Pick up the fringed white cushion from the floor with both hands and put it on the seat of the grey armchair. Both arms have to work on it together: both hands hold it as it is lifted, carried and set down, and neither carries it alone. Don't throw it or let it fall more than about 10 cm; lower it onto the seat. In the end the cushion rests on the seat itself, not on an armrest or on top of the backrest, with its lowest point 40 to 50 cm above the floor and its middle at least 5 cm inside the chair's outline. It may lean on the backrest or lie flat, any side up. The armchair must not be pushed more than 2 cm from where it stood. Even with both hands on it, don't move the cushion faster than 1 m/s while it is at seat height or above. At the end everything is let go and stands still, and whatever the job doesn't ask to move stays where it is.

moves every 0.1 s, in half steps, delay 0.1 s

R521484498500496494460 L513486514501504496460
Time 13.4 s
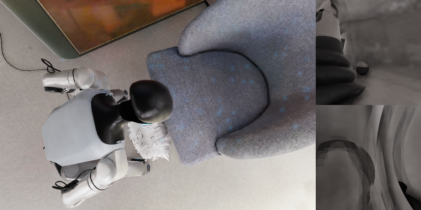C574 R445741242535535587508407535084e434659216 L433731317575537446483591539084e407651316

R543468494501492490460 L527472529502510494460
R575442493501484482460 L547450547503516488460
R596430493501482475465 L560436557504520485465
R609420492502480471477 L569430564503520482476
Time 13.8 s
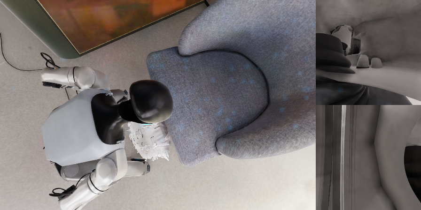C574 R454733240530534589497407536011e436654211 L439725324572536440490590542011e407647321

R614418496504480472500 L573428565503522482500
R614418494504480472500 L572428567503520482500
R614418494503480470500 L572426567504522480500
R615416492503480470500 L574424567504520480500
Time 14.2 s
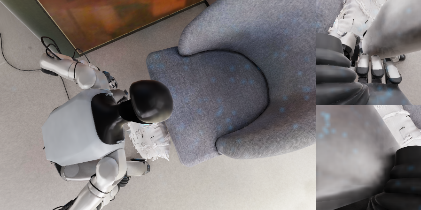C574 R469722238523529593481408534004e442646203 L449714334567531432502590543004e409641330

R617414492503480470500 L574424569504522480500
R619414493503480470500 L575424570504522478500
R621412494503480468500 L575424572506522479500
R621412492504478466500 L571424577508520479500
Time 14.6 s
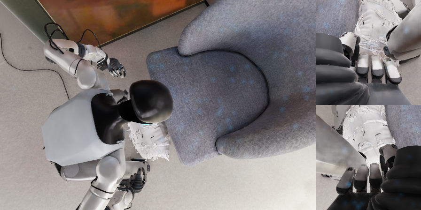C574 R489707234514526595462413530004e452638197 L461701346558525422520588543004e416635340

R623410492504478466500 L573422578506520479500
R587436496503486474500 L551446554504512485500
R550462500503494484500 L528468531505504491500
R520484502502500492500 L513486512504498495500
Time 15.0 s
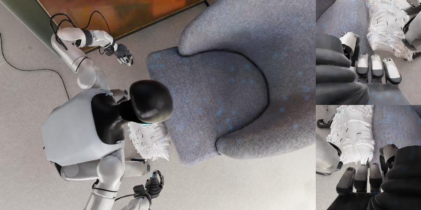C574 R502697233508524597449417524004e459634195 L469693355552523418529586542004e421633345

R512490501 L512490508504500495500
R512490501500498494500 L512490508504500495500
R512490501500498494500 L513490506502500494500
R512492503500498494500 L513490506502500494500
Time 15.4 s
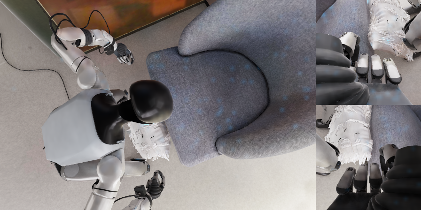C574 R503697233509523597449418524004e459634195 L469693355553523418528586542004e421633345

R512492503500498494500 L511490505504500495500
R510492503 L511492505504500495500
R510492503 L510492507504500495500
R510492503 L513492506504502495500
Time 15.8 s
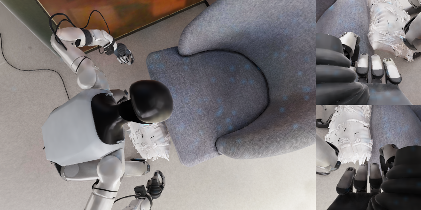C574 R503697233509523597449418524004e459634195 L469693355553523418528586542004e421633345

R510492503 L511492505504502495500
R512492503 L511492505
R510492503 L511492505
R508494502 L511492505
R506496502 L511492505
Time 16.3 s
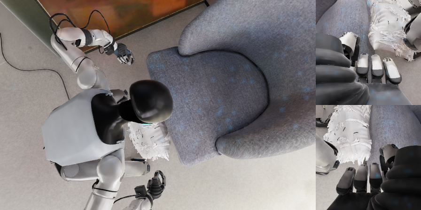C574 R503696233509523597448418524004e459634195 L469692355553522418529586542004e421633345

R504496501 L511492505
R504496501 L509492505
R503496503 L507494504
R503496503 L507494504
R504496501 L507494504
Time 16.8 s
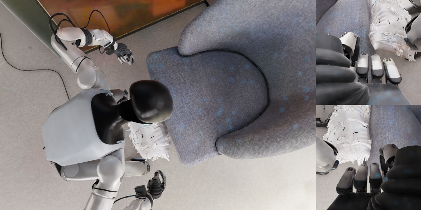C574 R503696233509523597448418524004e459634195 L470692355553522418529586542004e421633345

R504498501 L507494504
R504498501 L507494504
R504498501 L507494504
R504498501 L507494504
R508508502498504499500 L509506505502496499500
R513520504498508499500 L511516505504492499500
R513530506497510503500 L510528503503488503500
R510534503496512505500 L506532502501488504500
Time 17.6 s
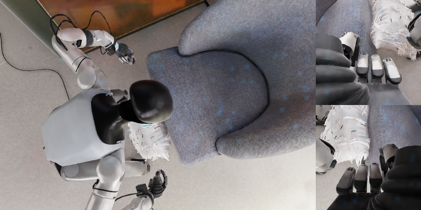C574 R505697234511524596447419526004e459636195 L471694356555523420529585544004e421634345

R507534504496512505500 L508532502501488504500
R509534505496512505500 L508532502501488504500
R507532504496512505500 L503532503503488505500
R508532502496512505500 L503532503503488505500
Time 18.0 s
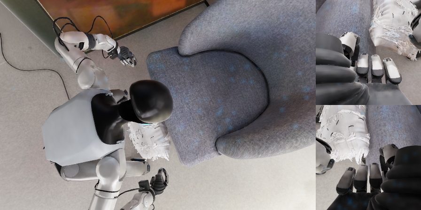C574 R507703235517526595450419531004e461641195 L472699356559525423524585547004e422638345

R508534502496512505500 L505532504503488505500
R507534504496512505500 L506532502503488505500
R507536504496510507500 L506534502503486505500
R507534504496510507500 L506534502501486504500
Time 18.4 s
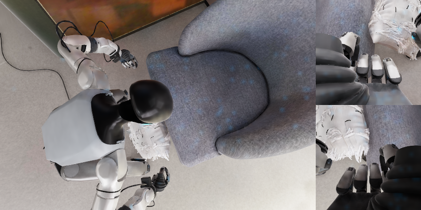C574 R510709236524528593453419537004e463647195 L474705356565528429518585550004e422643345

R507536504496510507500 L506534502501488504500
R505532504496510505500 L504530501503490505500
R505534504496512505500 L504530501503490505500
R505534504496512505500 L506532502503490505500
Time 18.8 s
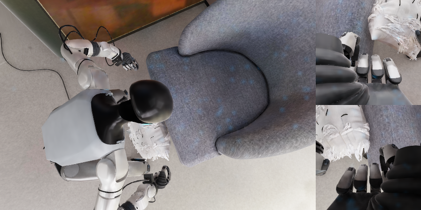C574 R512713237529530591457419540004e464652196 L474710356569529434513585551004e423647344

R507534504496510505500 L506534502503488505500
R507534504494510505500 L504534501503490505500
R507534504494510505500 L504532501503490505500
R507532506496510505500 L506530502505490506500
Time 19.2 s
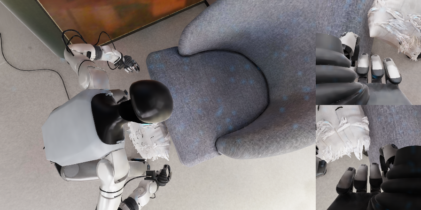C574 R514719238535533588462419546004e465658198 L476716356573531439507585553004e424651343

R505530504496508505500 L506528502503490505500
R503522503497504503500 L504520501503494505500
R503520503497504503500 L503518503503496505500
R505518504496504501500 L504518501503496505500
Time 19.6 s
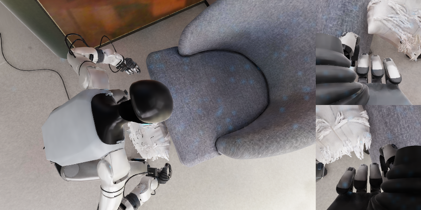C574 R515723239539534586466419548004e465662200 L476720356575534444503584554004e425655342

R507518504496504501500 L506520500501494502500
R506518502496504501500 L504518501
R506516502 L504516501503496503500
R506514502498502501500 L504514501
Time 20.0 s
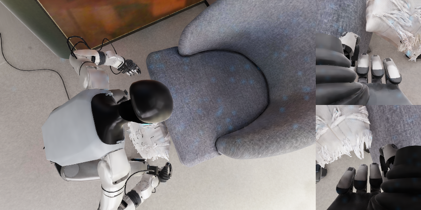C574 R516726239541536584468420550004e466665202 L477723356577535446499584554004e426657341

R505512504498502501500 L506512500504496501500
R505512504 L506510502
R505510504498502499500 L506508502502498501500
R506508502 L506508502
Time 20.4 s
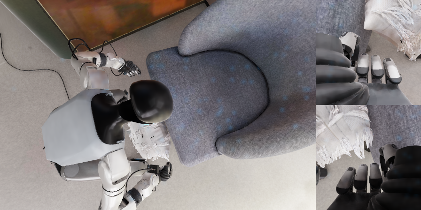C574 R517729240543537582470420551004e466667203 L477726356578536449497584555004e427659340

R505506504498502499500 L506508502502498501500
R508506502 L506508502
R505506504498502499500 L506506502
R506506502 L506504502502500501500
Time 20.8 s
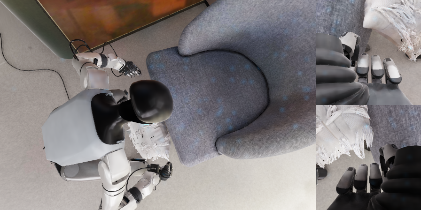C574 R517730240544538581472420553004e466668204 L477727356579537450495584555004e428660340

R505504504 L506504500
R506504502 L506504500502498501500
R505504504498500499500 L504504499
R505504504 L504504499
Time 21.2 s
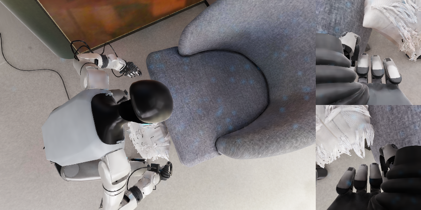C574 R518732240545539581473420554004e467669205 L478728356579537452494583555004e428661339

R505502504 L506504500
R505504504498500499500 L506504500502500501500
R505504504 L506504500
R505504504498502499500 L508504500
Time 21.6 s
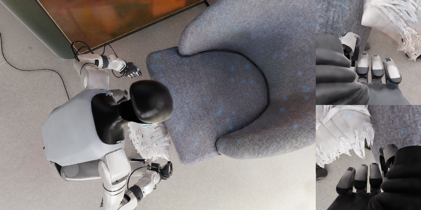C574 R518732240546539580473420554004e467670206 L478729356579538452493583555004e429662339

R504502501 L508504500502500501500
R503500503 L506502502
R503500503 L504500501
R505498504 L504498499
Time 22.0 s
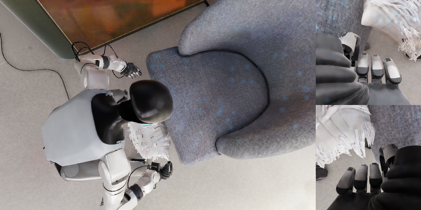C574 R518733240546540579474420555004e467671206 L478730356580538453492583555004e429662339

R505498504 L504498499
R505496504 L506498500
R504498501 L507498498
R503498503 L504498499
R505496504 L506498500
R506496502 L506498500
R505496504 L506498500
R505496504 L504498499
R505496504 L504498499
R505496504 L504498499
R505496504 L504498499
R505496504 L504498499
R505496504 L504498499
R503496503 L504498499
L504498499
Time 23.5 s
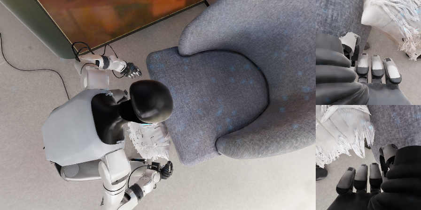C574 R518733240546540579474421555004e467671206 L478730357580539453492583555004e429662339

L504498499
L504498499
hold
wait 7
R500512500 L501512498
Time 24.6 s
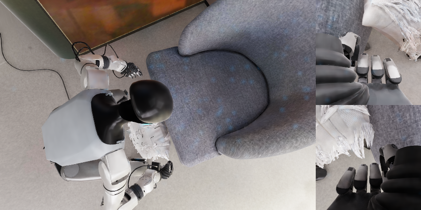C574 R518733241546540579473421555004e467671206 L479730356579538453493583555004e429662339

R499524502 L501524496502498501500
R498536501498502501500 L497534497
R493538502496502501500 L493538496503498505500
R493538502495502503500 L492538498503498505500
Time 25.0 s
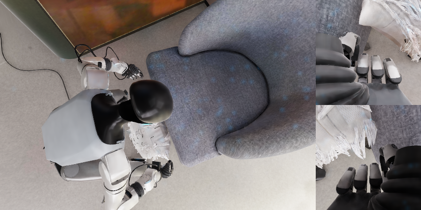C574 R519736241546540579473421556004e468673208 L480733356580539454492582556004e431665338

R494528500 L490528497
R493528504 L492528493
R491530508 L495528488
R492534512 L497534482
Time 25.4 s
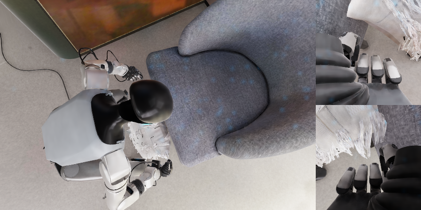C574 R518741242547542578474422557004e468676211 L479738355580540455491582557004e434668336

R490534512498502501500 L496534484501500502500
R490534514 L494534484
R491526510 L493526488
R489522516501498502500 L497520482
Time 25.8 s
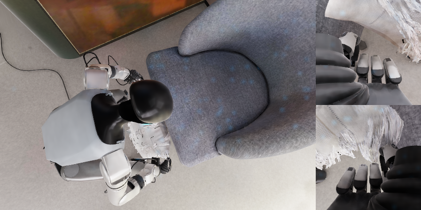C574 R518746245547542577475423558004e469679215 L480743353580541455490581557004e437671333

R489518522 L501516475496502501500
R487516530506498502500 L503518470494502500500
R488514528506498502500 L502516471494504500500
R489512524506498502500 L501514469494504500500
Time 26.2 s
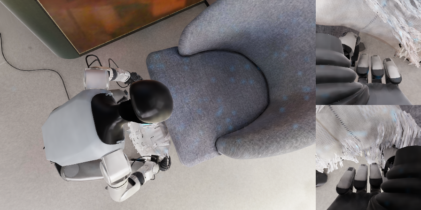C574 R517749248547542578475422557004e469681218 L481746350580541455490582557004e439673332

R488512526505496504500 L502514465492504500500
R486510527505496504500 L504512466492504500500
R483508530507494504500 L505512462489506501500
R482508534511494505500 L504510457487506500500
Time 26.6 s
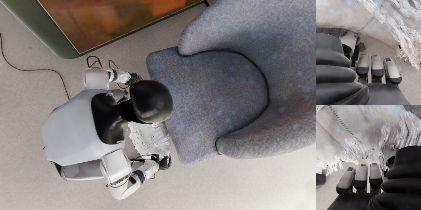C574 R517750249548541578474422557004e470681220 L481746349580541455491581557004e440674331

R481506536512494508500 L505510454485506500500
R481506538512494508500 L508508452484508497500
R478504541512492508500 L507508448482508497500
R477504543515492506500 L509508446482508497500
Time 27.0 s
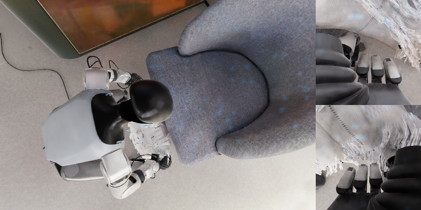C574 R518750249547541578474422557004e470682220 L481746349580541455491581558004e440674331

R476504545515492506500 L510508445482508497500
R476504547517492507500 L510508443480508496500
R475504549516492509500 L511506441480510496500
R475504551516492509500 L512506439480510496500
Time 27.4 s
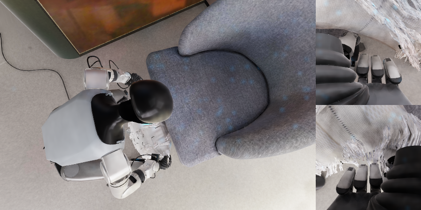C574 R518750249547540579473421556004e470682220 L481747349579541455491581557004e440674331

R474504553516492509500 L512506437478510496500
R474502555516490509500 L514508437478510496500
R472502554518490509500 L515508436478510496500
R471502556518490509500 L513508433476510495500
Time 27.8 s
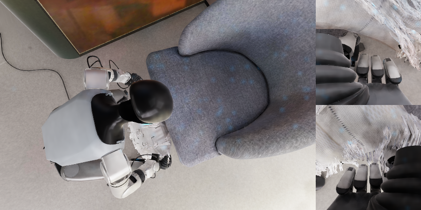C574 R518750249547540579473421556004e470682220 L481747349579541455491581557004e440673331

R471502558518490509500 L516506432476510495500
R470502560520490510500 L516506430476510495500
R469502562520490510500 L517506428475510493500
R469502564520488510500 L517506426475510493500
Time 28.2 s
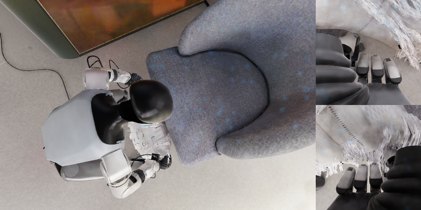C574 R518750250547540579473421556004e470682220 L481747349579541455490581557004e440673331

R468502566520488510500 L518506424475512493500
R468502568522488511500 L519506422473512492500
R468502568522488511500 L519506422473512492500
R468502568522488511500 L519506422473512492500
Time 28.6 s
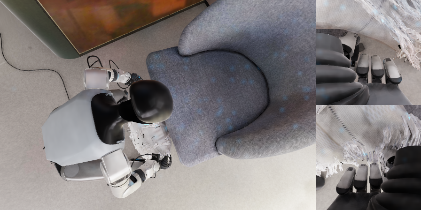C574 R518750250547540579473421556004e470682220 L481747349579541454491581557004e440673331

R466502567522488511500 L519506422475512493500
R466500567522488511500 L519506422475512493500
R466500567522488511500 L518506424475510493500
R466500567522490511500 L518506424474510495500
R466500567522488511500 L519506422474510495500
R466500567522488511500 L519506422475512493500
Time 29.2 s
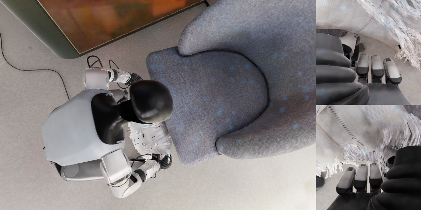C574 R518750250547539579473421555004e471682221 L481747349579541454491581557004e440673331

R466500567522488511500 L519506422473512492500
R466500567522488511500 L518506424473512492500
R462482566522488509500 L515488421471512492500
R461462564523488507500 L511468420470514489500
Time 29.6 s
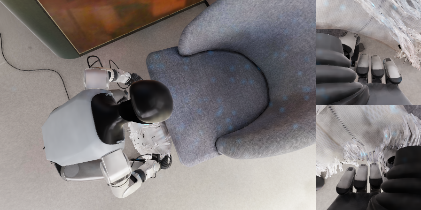C574 R518750250547540579473421555004e470681220 L481746349579541454491581557004e439673332

R459430563526488503500 L513438420468514482500
R470404568532488497500 L525412428468514474500
R477376572537486488500 L538380434468514461500
R481360572540486485500 L542364435467516457500
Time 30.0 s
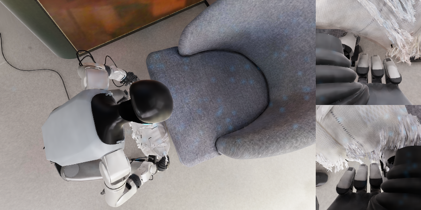C574 R514738248547538580469422555004e464676212 L476735347577537448495584554004e428665334

R485352573542484477500 L548354437470518447500
R493350573544482469500 L555350439470520439500
R495390574542484477500 L559388440472518446500
R502386573542480471500 L563382441476520441500
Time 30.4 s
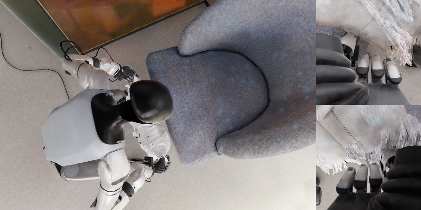C574 R514722249550527583459423550004e460668206 L475720346580526446507585552004e419655336

R500378573541476466500 L560370443479522438500
R511352578541472458500 L568344445483526430500
R507384577536472469500 L566376446481524442500
R509382578534470468500 L570374447485528444500
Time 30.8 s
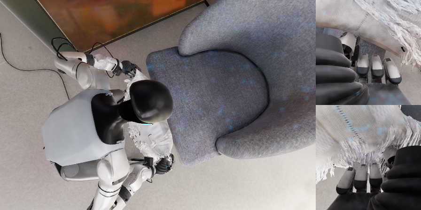C574 R520703251552509585443430543004e458664203 L480703348583509445527579554004e416650335

R517380578530468467500 L578366448488530442500
R509396576529468473500 L568384445488532449500
R515394577529466473500 L572380446490532449500
R520388581526464474500 L578372448491534452500
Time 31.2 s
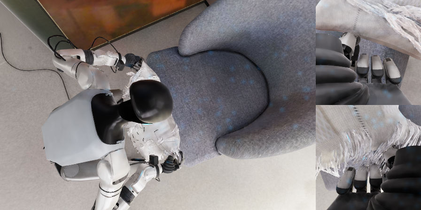C574 R527691253551498586432438539004e462664202 L487690351583499444540572557004e416648336

R511402578523464478500 L568386445490534455500
R509400578523464480500 L570380445492536456500
R514394579518462480500 L574372447495536459500
R505406576518462482500 L565388442494536463500
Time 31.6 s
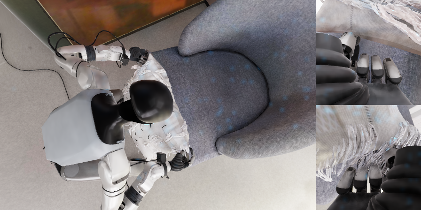C574 R537676258548487587422447535004e471665202 L497677354582490443550562560004e418647339

R503406574513462483500 L565382440496538463500
R511404578511462482500 L573376444498538464500
R529380588509460476500 L588354449503538461500
R503422576508462488500e569476512 L564388439499538468500
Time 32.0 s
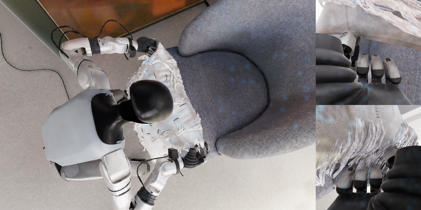C574 R546662261545479587416456533004e482664203 L505664357581484443555555563004e423645344

R502438578505462489500 L564392439502538471500
R513434583504462487500 L573386442505538468500
R538414592504464478500 L596366449509536461500
R541422595504464478500 L599368448509534461500
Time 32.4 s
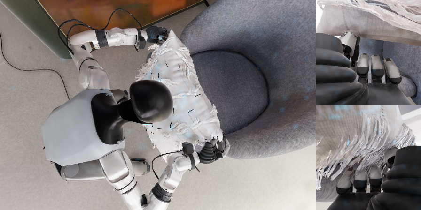C574 R559643266542470586411468532004e498660209 L519648363579477443561543567004e434643350

R544440598502466480500 L599380448511532464500
R547442603503464474500 L598382449512530460500
R540446605509466469500 L590388447512528453500e602496509
R535456610511466468500 L582400449510528453500e601522496
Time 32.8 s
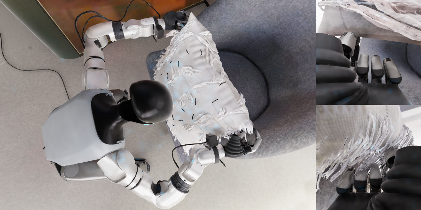C574 R574629270540460582408480535004e509657220 L534634367577467445564530571004e448641354

R518466609514466465500 L566422444512528453500
R508464609518466461500 L557440442515530456500
R483474601511464470500 L536468433512532472500
R464476596504464480500 L519480428513534485500
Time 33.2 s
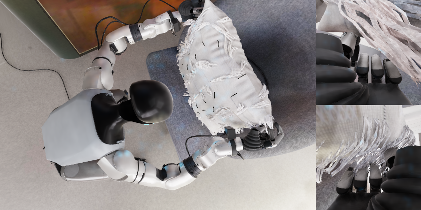C574 R587625273536444575408491537004e514658232 L545622370567447448566509575004e463645352

R448474591496462484500 L510488424512534495500
R446470591498462485500 L507484425510534495500
R446470591498462485500 L508484423510536495500
R446470591498462487500 L508484423510536495500
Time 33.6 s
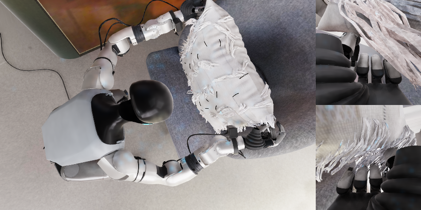C574 R587626273535445576408492537004e515658234 L545622370567448447566509575004e465646352

R446472591498460487500 L508484423508536494500
R446470591500460487500 L508484423508536494500
R446470591500460487500 L508484423508536494500
R445472588504462472500 L505486424514532479500
R443472588508464457500 L503486424521530464500
R436478585510466445500 L496490422524528453500
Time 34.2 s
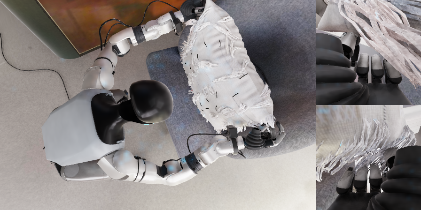C574 R587627273532441574407496538004e515659236 L545623370564445447566503575004e466648351

R429480586509466440500 L490488420529528452500
R424484582501466448500 L487494417530528463500
R422488581493466458500 L486498419529528473500
R419484578488464461500 L484500418526528481500
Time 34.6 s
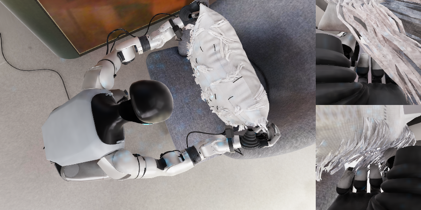C574 R584630272521431570409512539004e514662241 L542625369554438443563485576004e469655347

R420486581489464466500 L483504422524528482500
R420486581489466466500 L483504422524528482500
R423494578489468468500 L486504421525528484500
R433492580487468473500 L495504426524528490500
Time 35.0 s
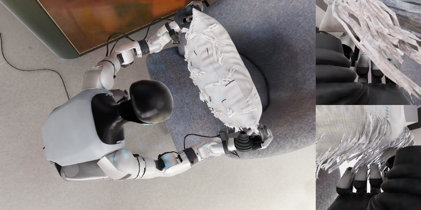C574 R579631271513430570410521538004e512665241 L536627368548436441561476576004e468658346

R435496581486468477500 L495506426523528494500
R433500578483468480500 L493508425522528496500
R428502575483468480500 L487510423522528496500
R429506573482470482500 L488510421521530498500
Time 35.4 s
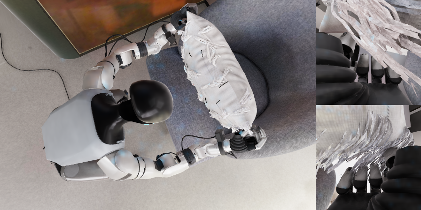C574 R574632270508429570411527537004e510667239 L532629367547437439559471575004e465660346

R429508571482470484500 L488512421521530498500
R431512572482472484500 L487514423521530498500
R432514570482472484500 L489516424520530497500
R438514571481472486500 L493514425519530499500
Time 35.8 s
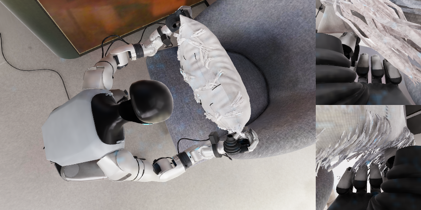C574 R569633269505429571412530537004e508670236 L528631366546437437558468575004e462661346

R438516569481472488500 L493514425521530500500
R436520569480472490500 L490516426520530502500
R435522566478474489500 L486518425520530502500
R435524564478474491500 L486518425520530502500
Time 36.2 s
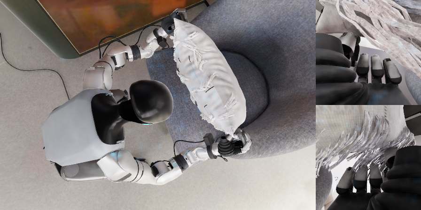C574 R564635268503430571413533536004e504672232 L523634365546438436558466574004e457662345

R437524565478474491500 L486518425520532502500
R438526563478474491500 L486518425520532502500
R438526563478476491500 L486518425520532502500
R442526562478476491500 L490514426520530502500
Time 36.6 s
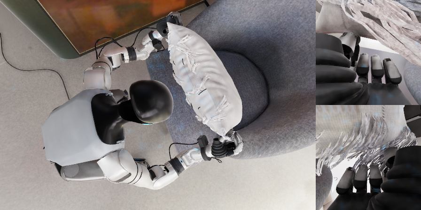C574 R559637267502431572413535536004e502674229 L519636364546439435558465574004e454663345

R443526560477476493500 L490516426522530504500
R443530560477476493500 L488518426522528504500
R441534558476476495500 L486520427522528504500
R444534557476478495500 L488520426522528504500
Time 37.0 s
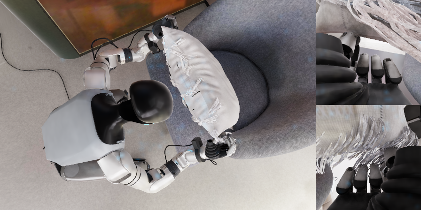C574 R554640265502432573414536536004e498675225 L515640363548441435558466574004e449664344

R444536555474478497500 L488520426522530504500
R444536555474480497500 L488520426522530504500
R445536553474480497500 L486522425522530504500
R451534554476480497500 L490518428522530504500
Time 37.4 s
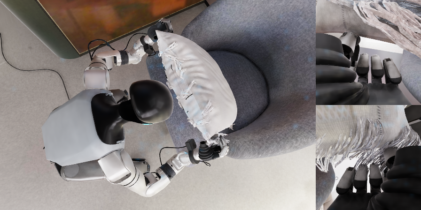C574 R549643264503434575414536536004e494676222 L510644362550442435558467574004e445665343

R455536554473480498500 L494520429522528504500
R458542552473480498500 L497524430521528506500
R458546552471482500500 L497530430521526508500
R458550550472482502500 L497534432520528510500
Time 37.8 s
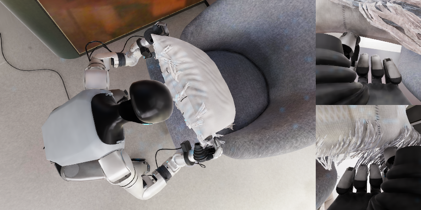C574 R546646264504435576414536535004e491677220 L507647361551444435558467575004e443666342

R460552551472482504500 L498536435520528510500
R463554550472482504500 L498536435520528510500
R461550549472484502500 L498534437520526510500
R463544548473482500500 L498528437519526508500
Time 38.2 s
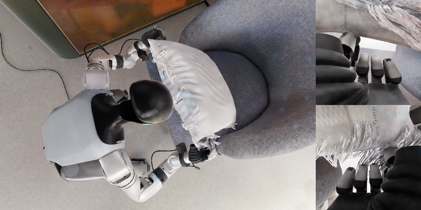C574 R543652263508439579413535535004e487677218 L505653360555448435559469575004e441667340

R467546549474484503500 L501530438519524508500
R471550548474484505500 L505534441518524509500
R472556546471486506500 L507538442517524513500
R476560545471486508500 L507542442516524515500
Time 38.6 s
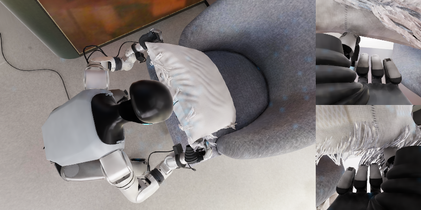C574 R540655263509442581413535535004e485678217 L503656360559450436557469576004e440668339

R479564544470488510500 L509546442514524517500
R481566542471488512500 L509548442514524517500
R475560543472486509500 L507544446514524517500
R477554543475486507500 L507540446513524514500
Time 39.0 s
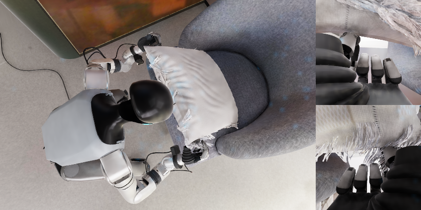C574 R540661262514447584412533535004e483678217 L502662360563455436557471577004e439669338

R478554541474486509500 L507538448513522514500
R478554541474486509500 L506538450513520514500
R476556539474486509500e479508506 L508540450512520516500
R476556539474488509500 L508542452510518515500
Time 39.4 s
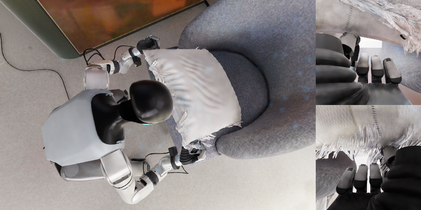C574 R539667262520454587412530536004e480679217 L501668359567462436558474577004e439670337

R476554539474486509500 L507542454510516515500
R476550539475486507500 L506540458510516515500
R477538537481484507500 L507530456509518511500
R477538535481486507500 L506528458509518511500
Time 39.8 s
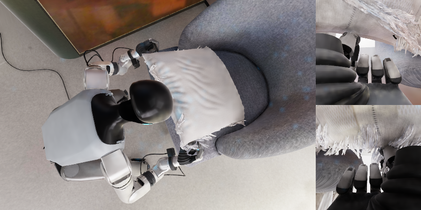C574 R539674262525463590411528536004e477679217 L500674359571468438558478578004e439670336

R477538535481486507500 L506530458511516512500
R478542533479488506500 L507534460510514515500
R478544531481488509500 L507538462510512515500
R477544529481490509500 L507536462510512515500
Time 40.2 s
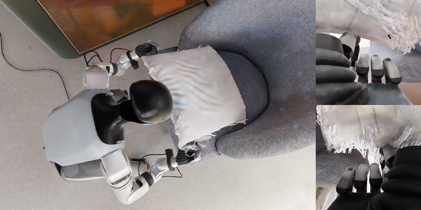C574 R538679262528471592410526535004e476679216 L500677359575475439558480579004e439670335

R479532529486488506500 L507530462509514511500
R480532527488488507500 L504526464507514510500
R478532527488488507500 L504528464507512512500
R478538525487490509500 L502530465507512512500
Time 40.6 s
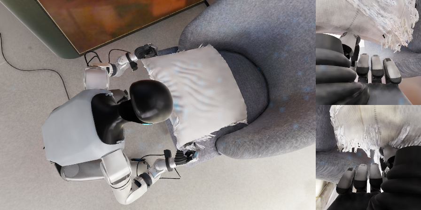C574 R538685262530479593410524535004e475679216 L499682359578482440558482580004e438671335

R478538525487490509500 L501530467507510512500
R479536523489490509500 L501530469505510512500
R479532521490492507500 L502526471505510512500
R481526522492492506500 L502522471504510509500
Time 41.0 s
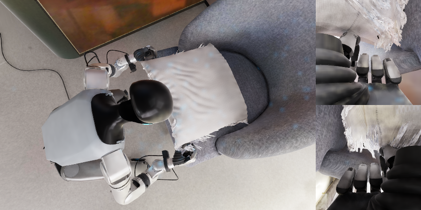C574 R536691261533488594409521535004e473679216 L498687358580490441557485581004e438671334

R482522520494492505500 L502520473504510507500
R482522520494490505500 L502518473504510507500
R482520520496490505500 L499518475502510507500
R482518518496492505500 L499516475502510507500
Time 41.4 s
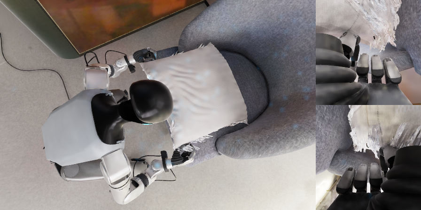C574 R535695261534492594409520535004e473679216 L497690358581495442557487581004e437671334

R482516518496492505500 L500514477503508505500
R482514518497492503500 L500514477503508505500
R484512518499492504500 L500512479501508504500
R484512518499492504500 L500510479501508504500
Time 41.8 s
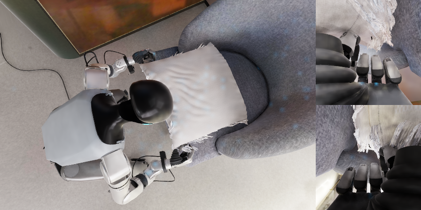C574 R535697260535496594408519535004e472679216 L497692358582498442557488581004e437671334

R484510518499492504500 L500510479501508502500
R485510516499492502500 L502508480501508502500
R486508519499492502500 L502508480501508502500
R487506517501492502500 L502506480501508502500
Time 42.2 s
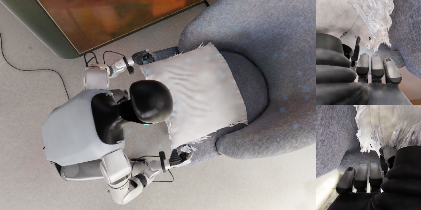C574 R534700260535499594408518535004e472679216 L496694357582501443557489581004e437671334

R489502518502492501500 L501506482499508502500
R489504518502492501500 L504506480499508502500
R487504517501492502500 L503504482500508500500
R487504517501492502500 L503506482499508502500
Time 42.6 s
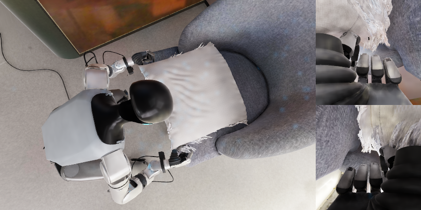C574 R534701260536500593408517535004e471679216 L495695357582502443557490581004e436671334

R489502518502494501500 L501506482499508502500
R489502518502494501500 L501506482499508502500
R489504518502494501500 L501506482502508501500
R489502518502492501500 L503506482502508501500
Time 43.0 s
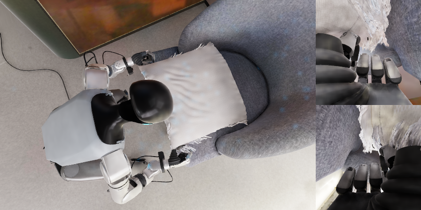C574 R533702260536501593408517536004e471680216 L495695357582503443557491582004e436671334

R489504516501492502500 L501506482501506502500
R489502516502492501500 L501504482499506502500
R489502516502492501500 L503504482499508502500
R489502516502492501500 L503502484500508500500
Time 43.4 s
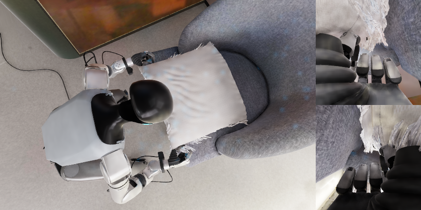C574 R533703260536502593408516535004e471680216 L495696357582505443557491582004e436671333

R489500518502492501500 L504502485500508500500e501508490
R489498518502492501500 L504502485500508500500
R489498518502492501500 L504500485501508498500
R491496518502492501500 L504498485501508498500
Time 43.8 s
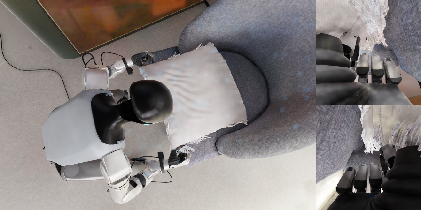C574 R533703260536503593408516535004e471680216 L495697357582506443557492582004e436671333

R491496516502492499500 L504498485499506498500
R491496516504492499500 L504498485499506498500
R491496516504494499500 L504498485499506498500
R491496518504494499500 L504498485501508498500
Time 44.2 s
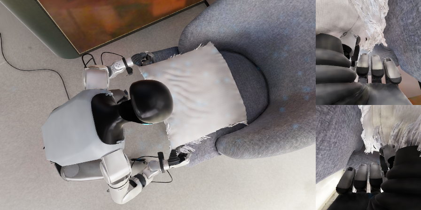C574 R533703260536503593408516535004e471680216 L495697357582505443557492582004e436671333

R491496516504494499500 L504500485501508498500
R491496516502492499500 L504500485499506498500
R488496505501494502500 L496498493500504500500
R487496494501496504500 L487498502499502504500
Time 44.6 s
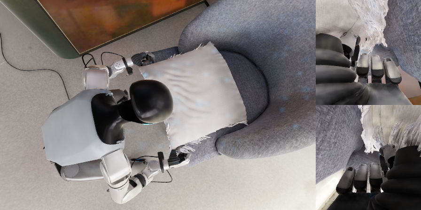C574 R533703259536503593408516535004e471679216 L495697357582506443558492581004e436671333

R488496484500498506500 L483498510498500506500
R493494475500500506500 L480496517498498506500
R498494477499502504500 L484494520
R502494473498504506500 L483494524501494502500
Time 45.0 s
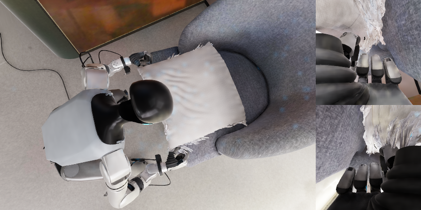C574 R530703256533507594406513532004e469677212 L492697358580509441559495580004e433669334

R500496471498506506500 L480496527501492504500
R500496465498506508500 L475498530500492508500
R499498466500506506500 L476496531500492508500
R502496471501506504500 L481496524498494506500
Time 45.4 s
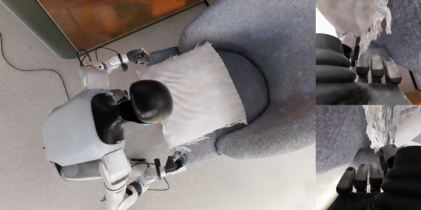C574 R529703252535510593406510534004e468674209 L489697362582513443557497582004e431667335

R502472459502510509540 L475476534496490507540
R502448442502514513540 L467454549491488508540
R505430433506516516540 L464438560489486509540
R513424433508520515540 L469432562486484506540
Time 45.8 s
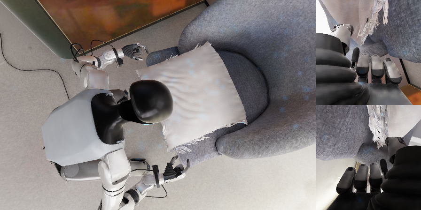C574 R528698243538515591408503538050e466665203 L482691368582518446554504584048e426660338

R513444456508514509532 L481452544491486502534
R514466479506510500515 L495472526495490496516
R512486493505506497505 L499490512499494496505
R506496493 L495494511
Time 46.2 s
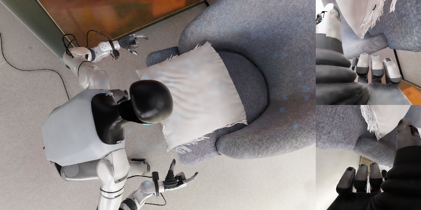C574 R528691238542515590410498543081e465657198 L480686373584518449550508586080e422653340

R504498493 L495494509
R504498493 L495494509
R504498493 L495496509
R504498493 L495496509
R504498495 L495496509
R504498495 L493496508
R502498494 L493496508
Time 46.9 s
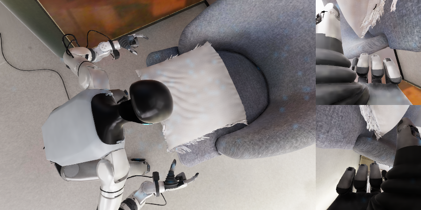C574 R529691238543514589410498543081e465657198 L481686373584517449550508586081e422653340

R502498494 L495496509
R501498496 L496496507
R503498497 L496498507
L496498507
L496498507
L494498507
L496498505
L496496505
L496498507
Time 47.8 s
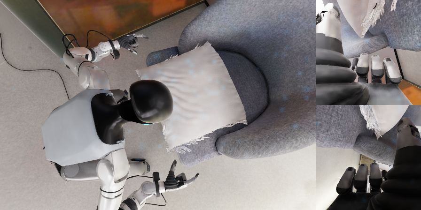C574 R529691237543514589410498544081e465657198 L480686373585517450550508586081e422653340

L496498507
L496496505
L496496505
L496498505
L496496505
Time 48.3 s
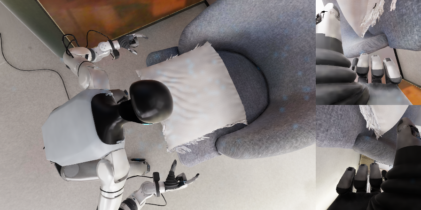C574 R529691237543514589410498544081e465657198 L480686373585517450550508586081e422653340

L496496505
L496496505
L496496505
L496496505
L496498505
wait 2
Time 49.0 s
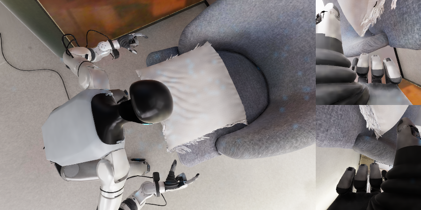C574 R529691237543514589410498544081e465657198 L480686374585517450549508587081e422653340

hold
hold
hold
hold
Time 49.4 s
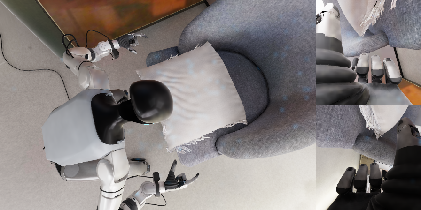C574 R529691237543514589410498544081e465657198 L480686374585517451549508587081e422653340

done
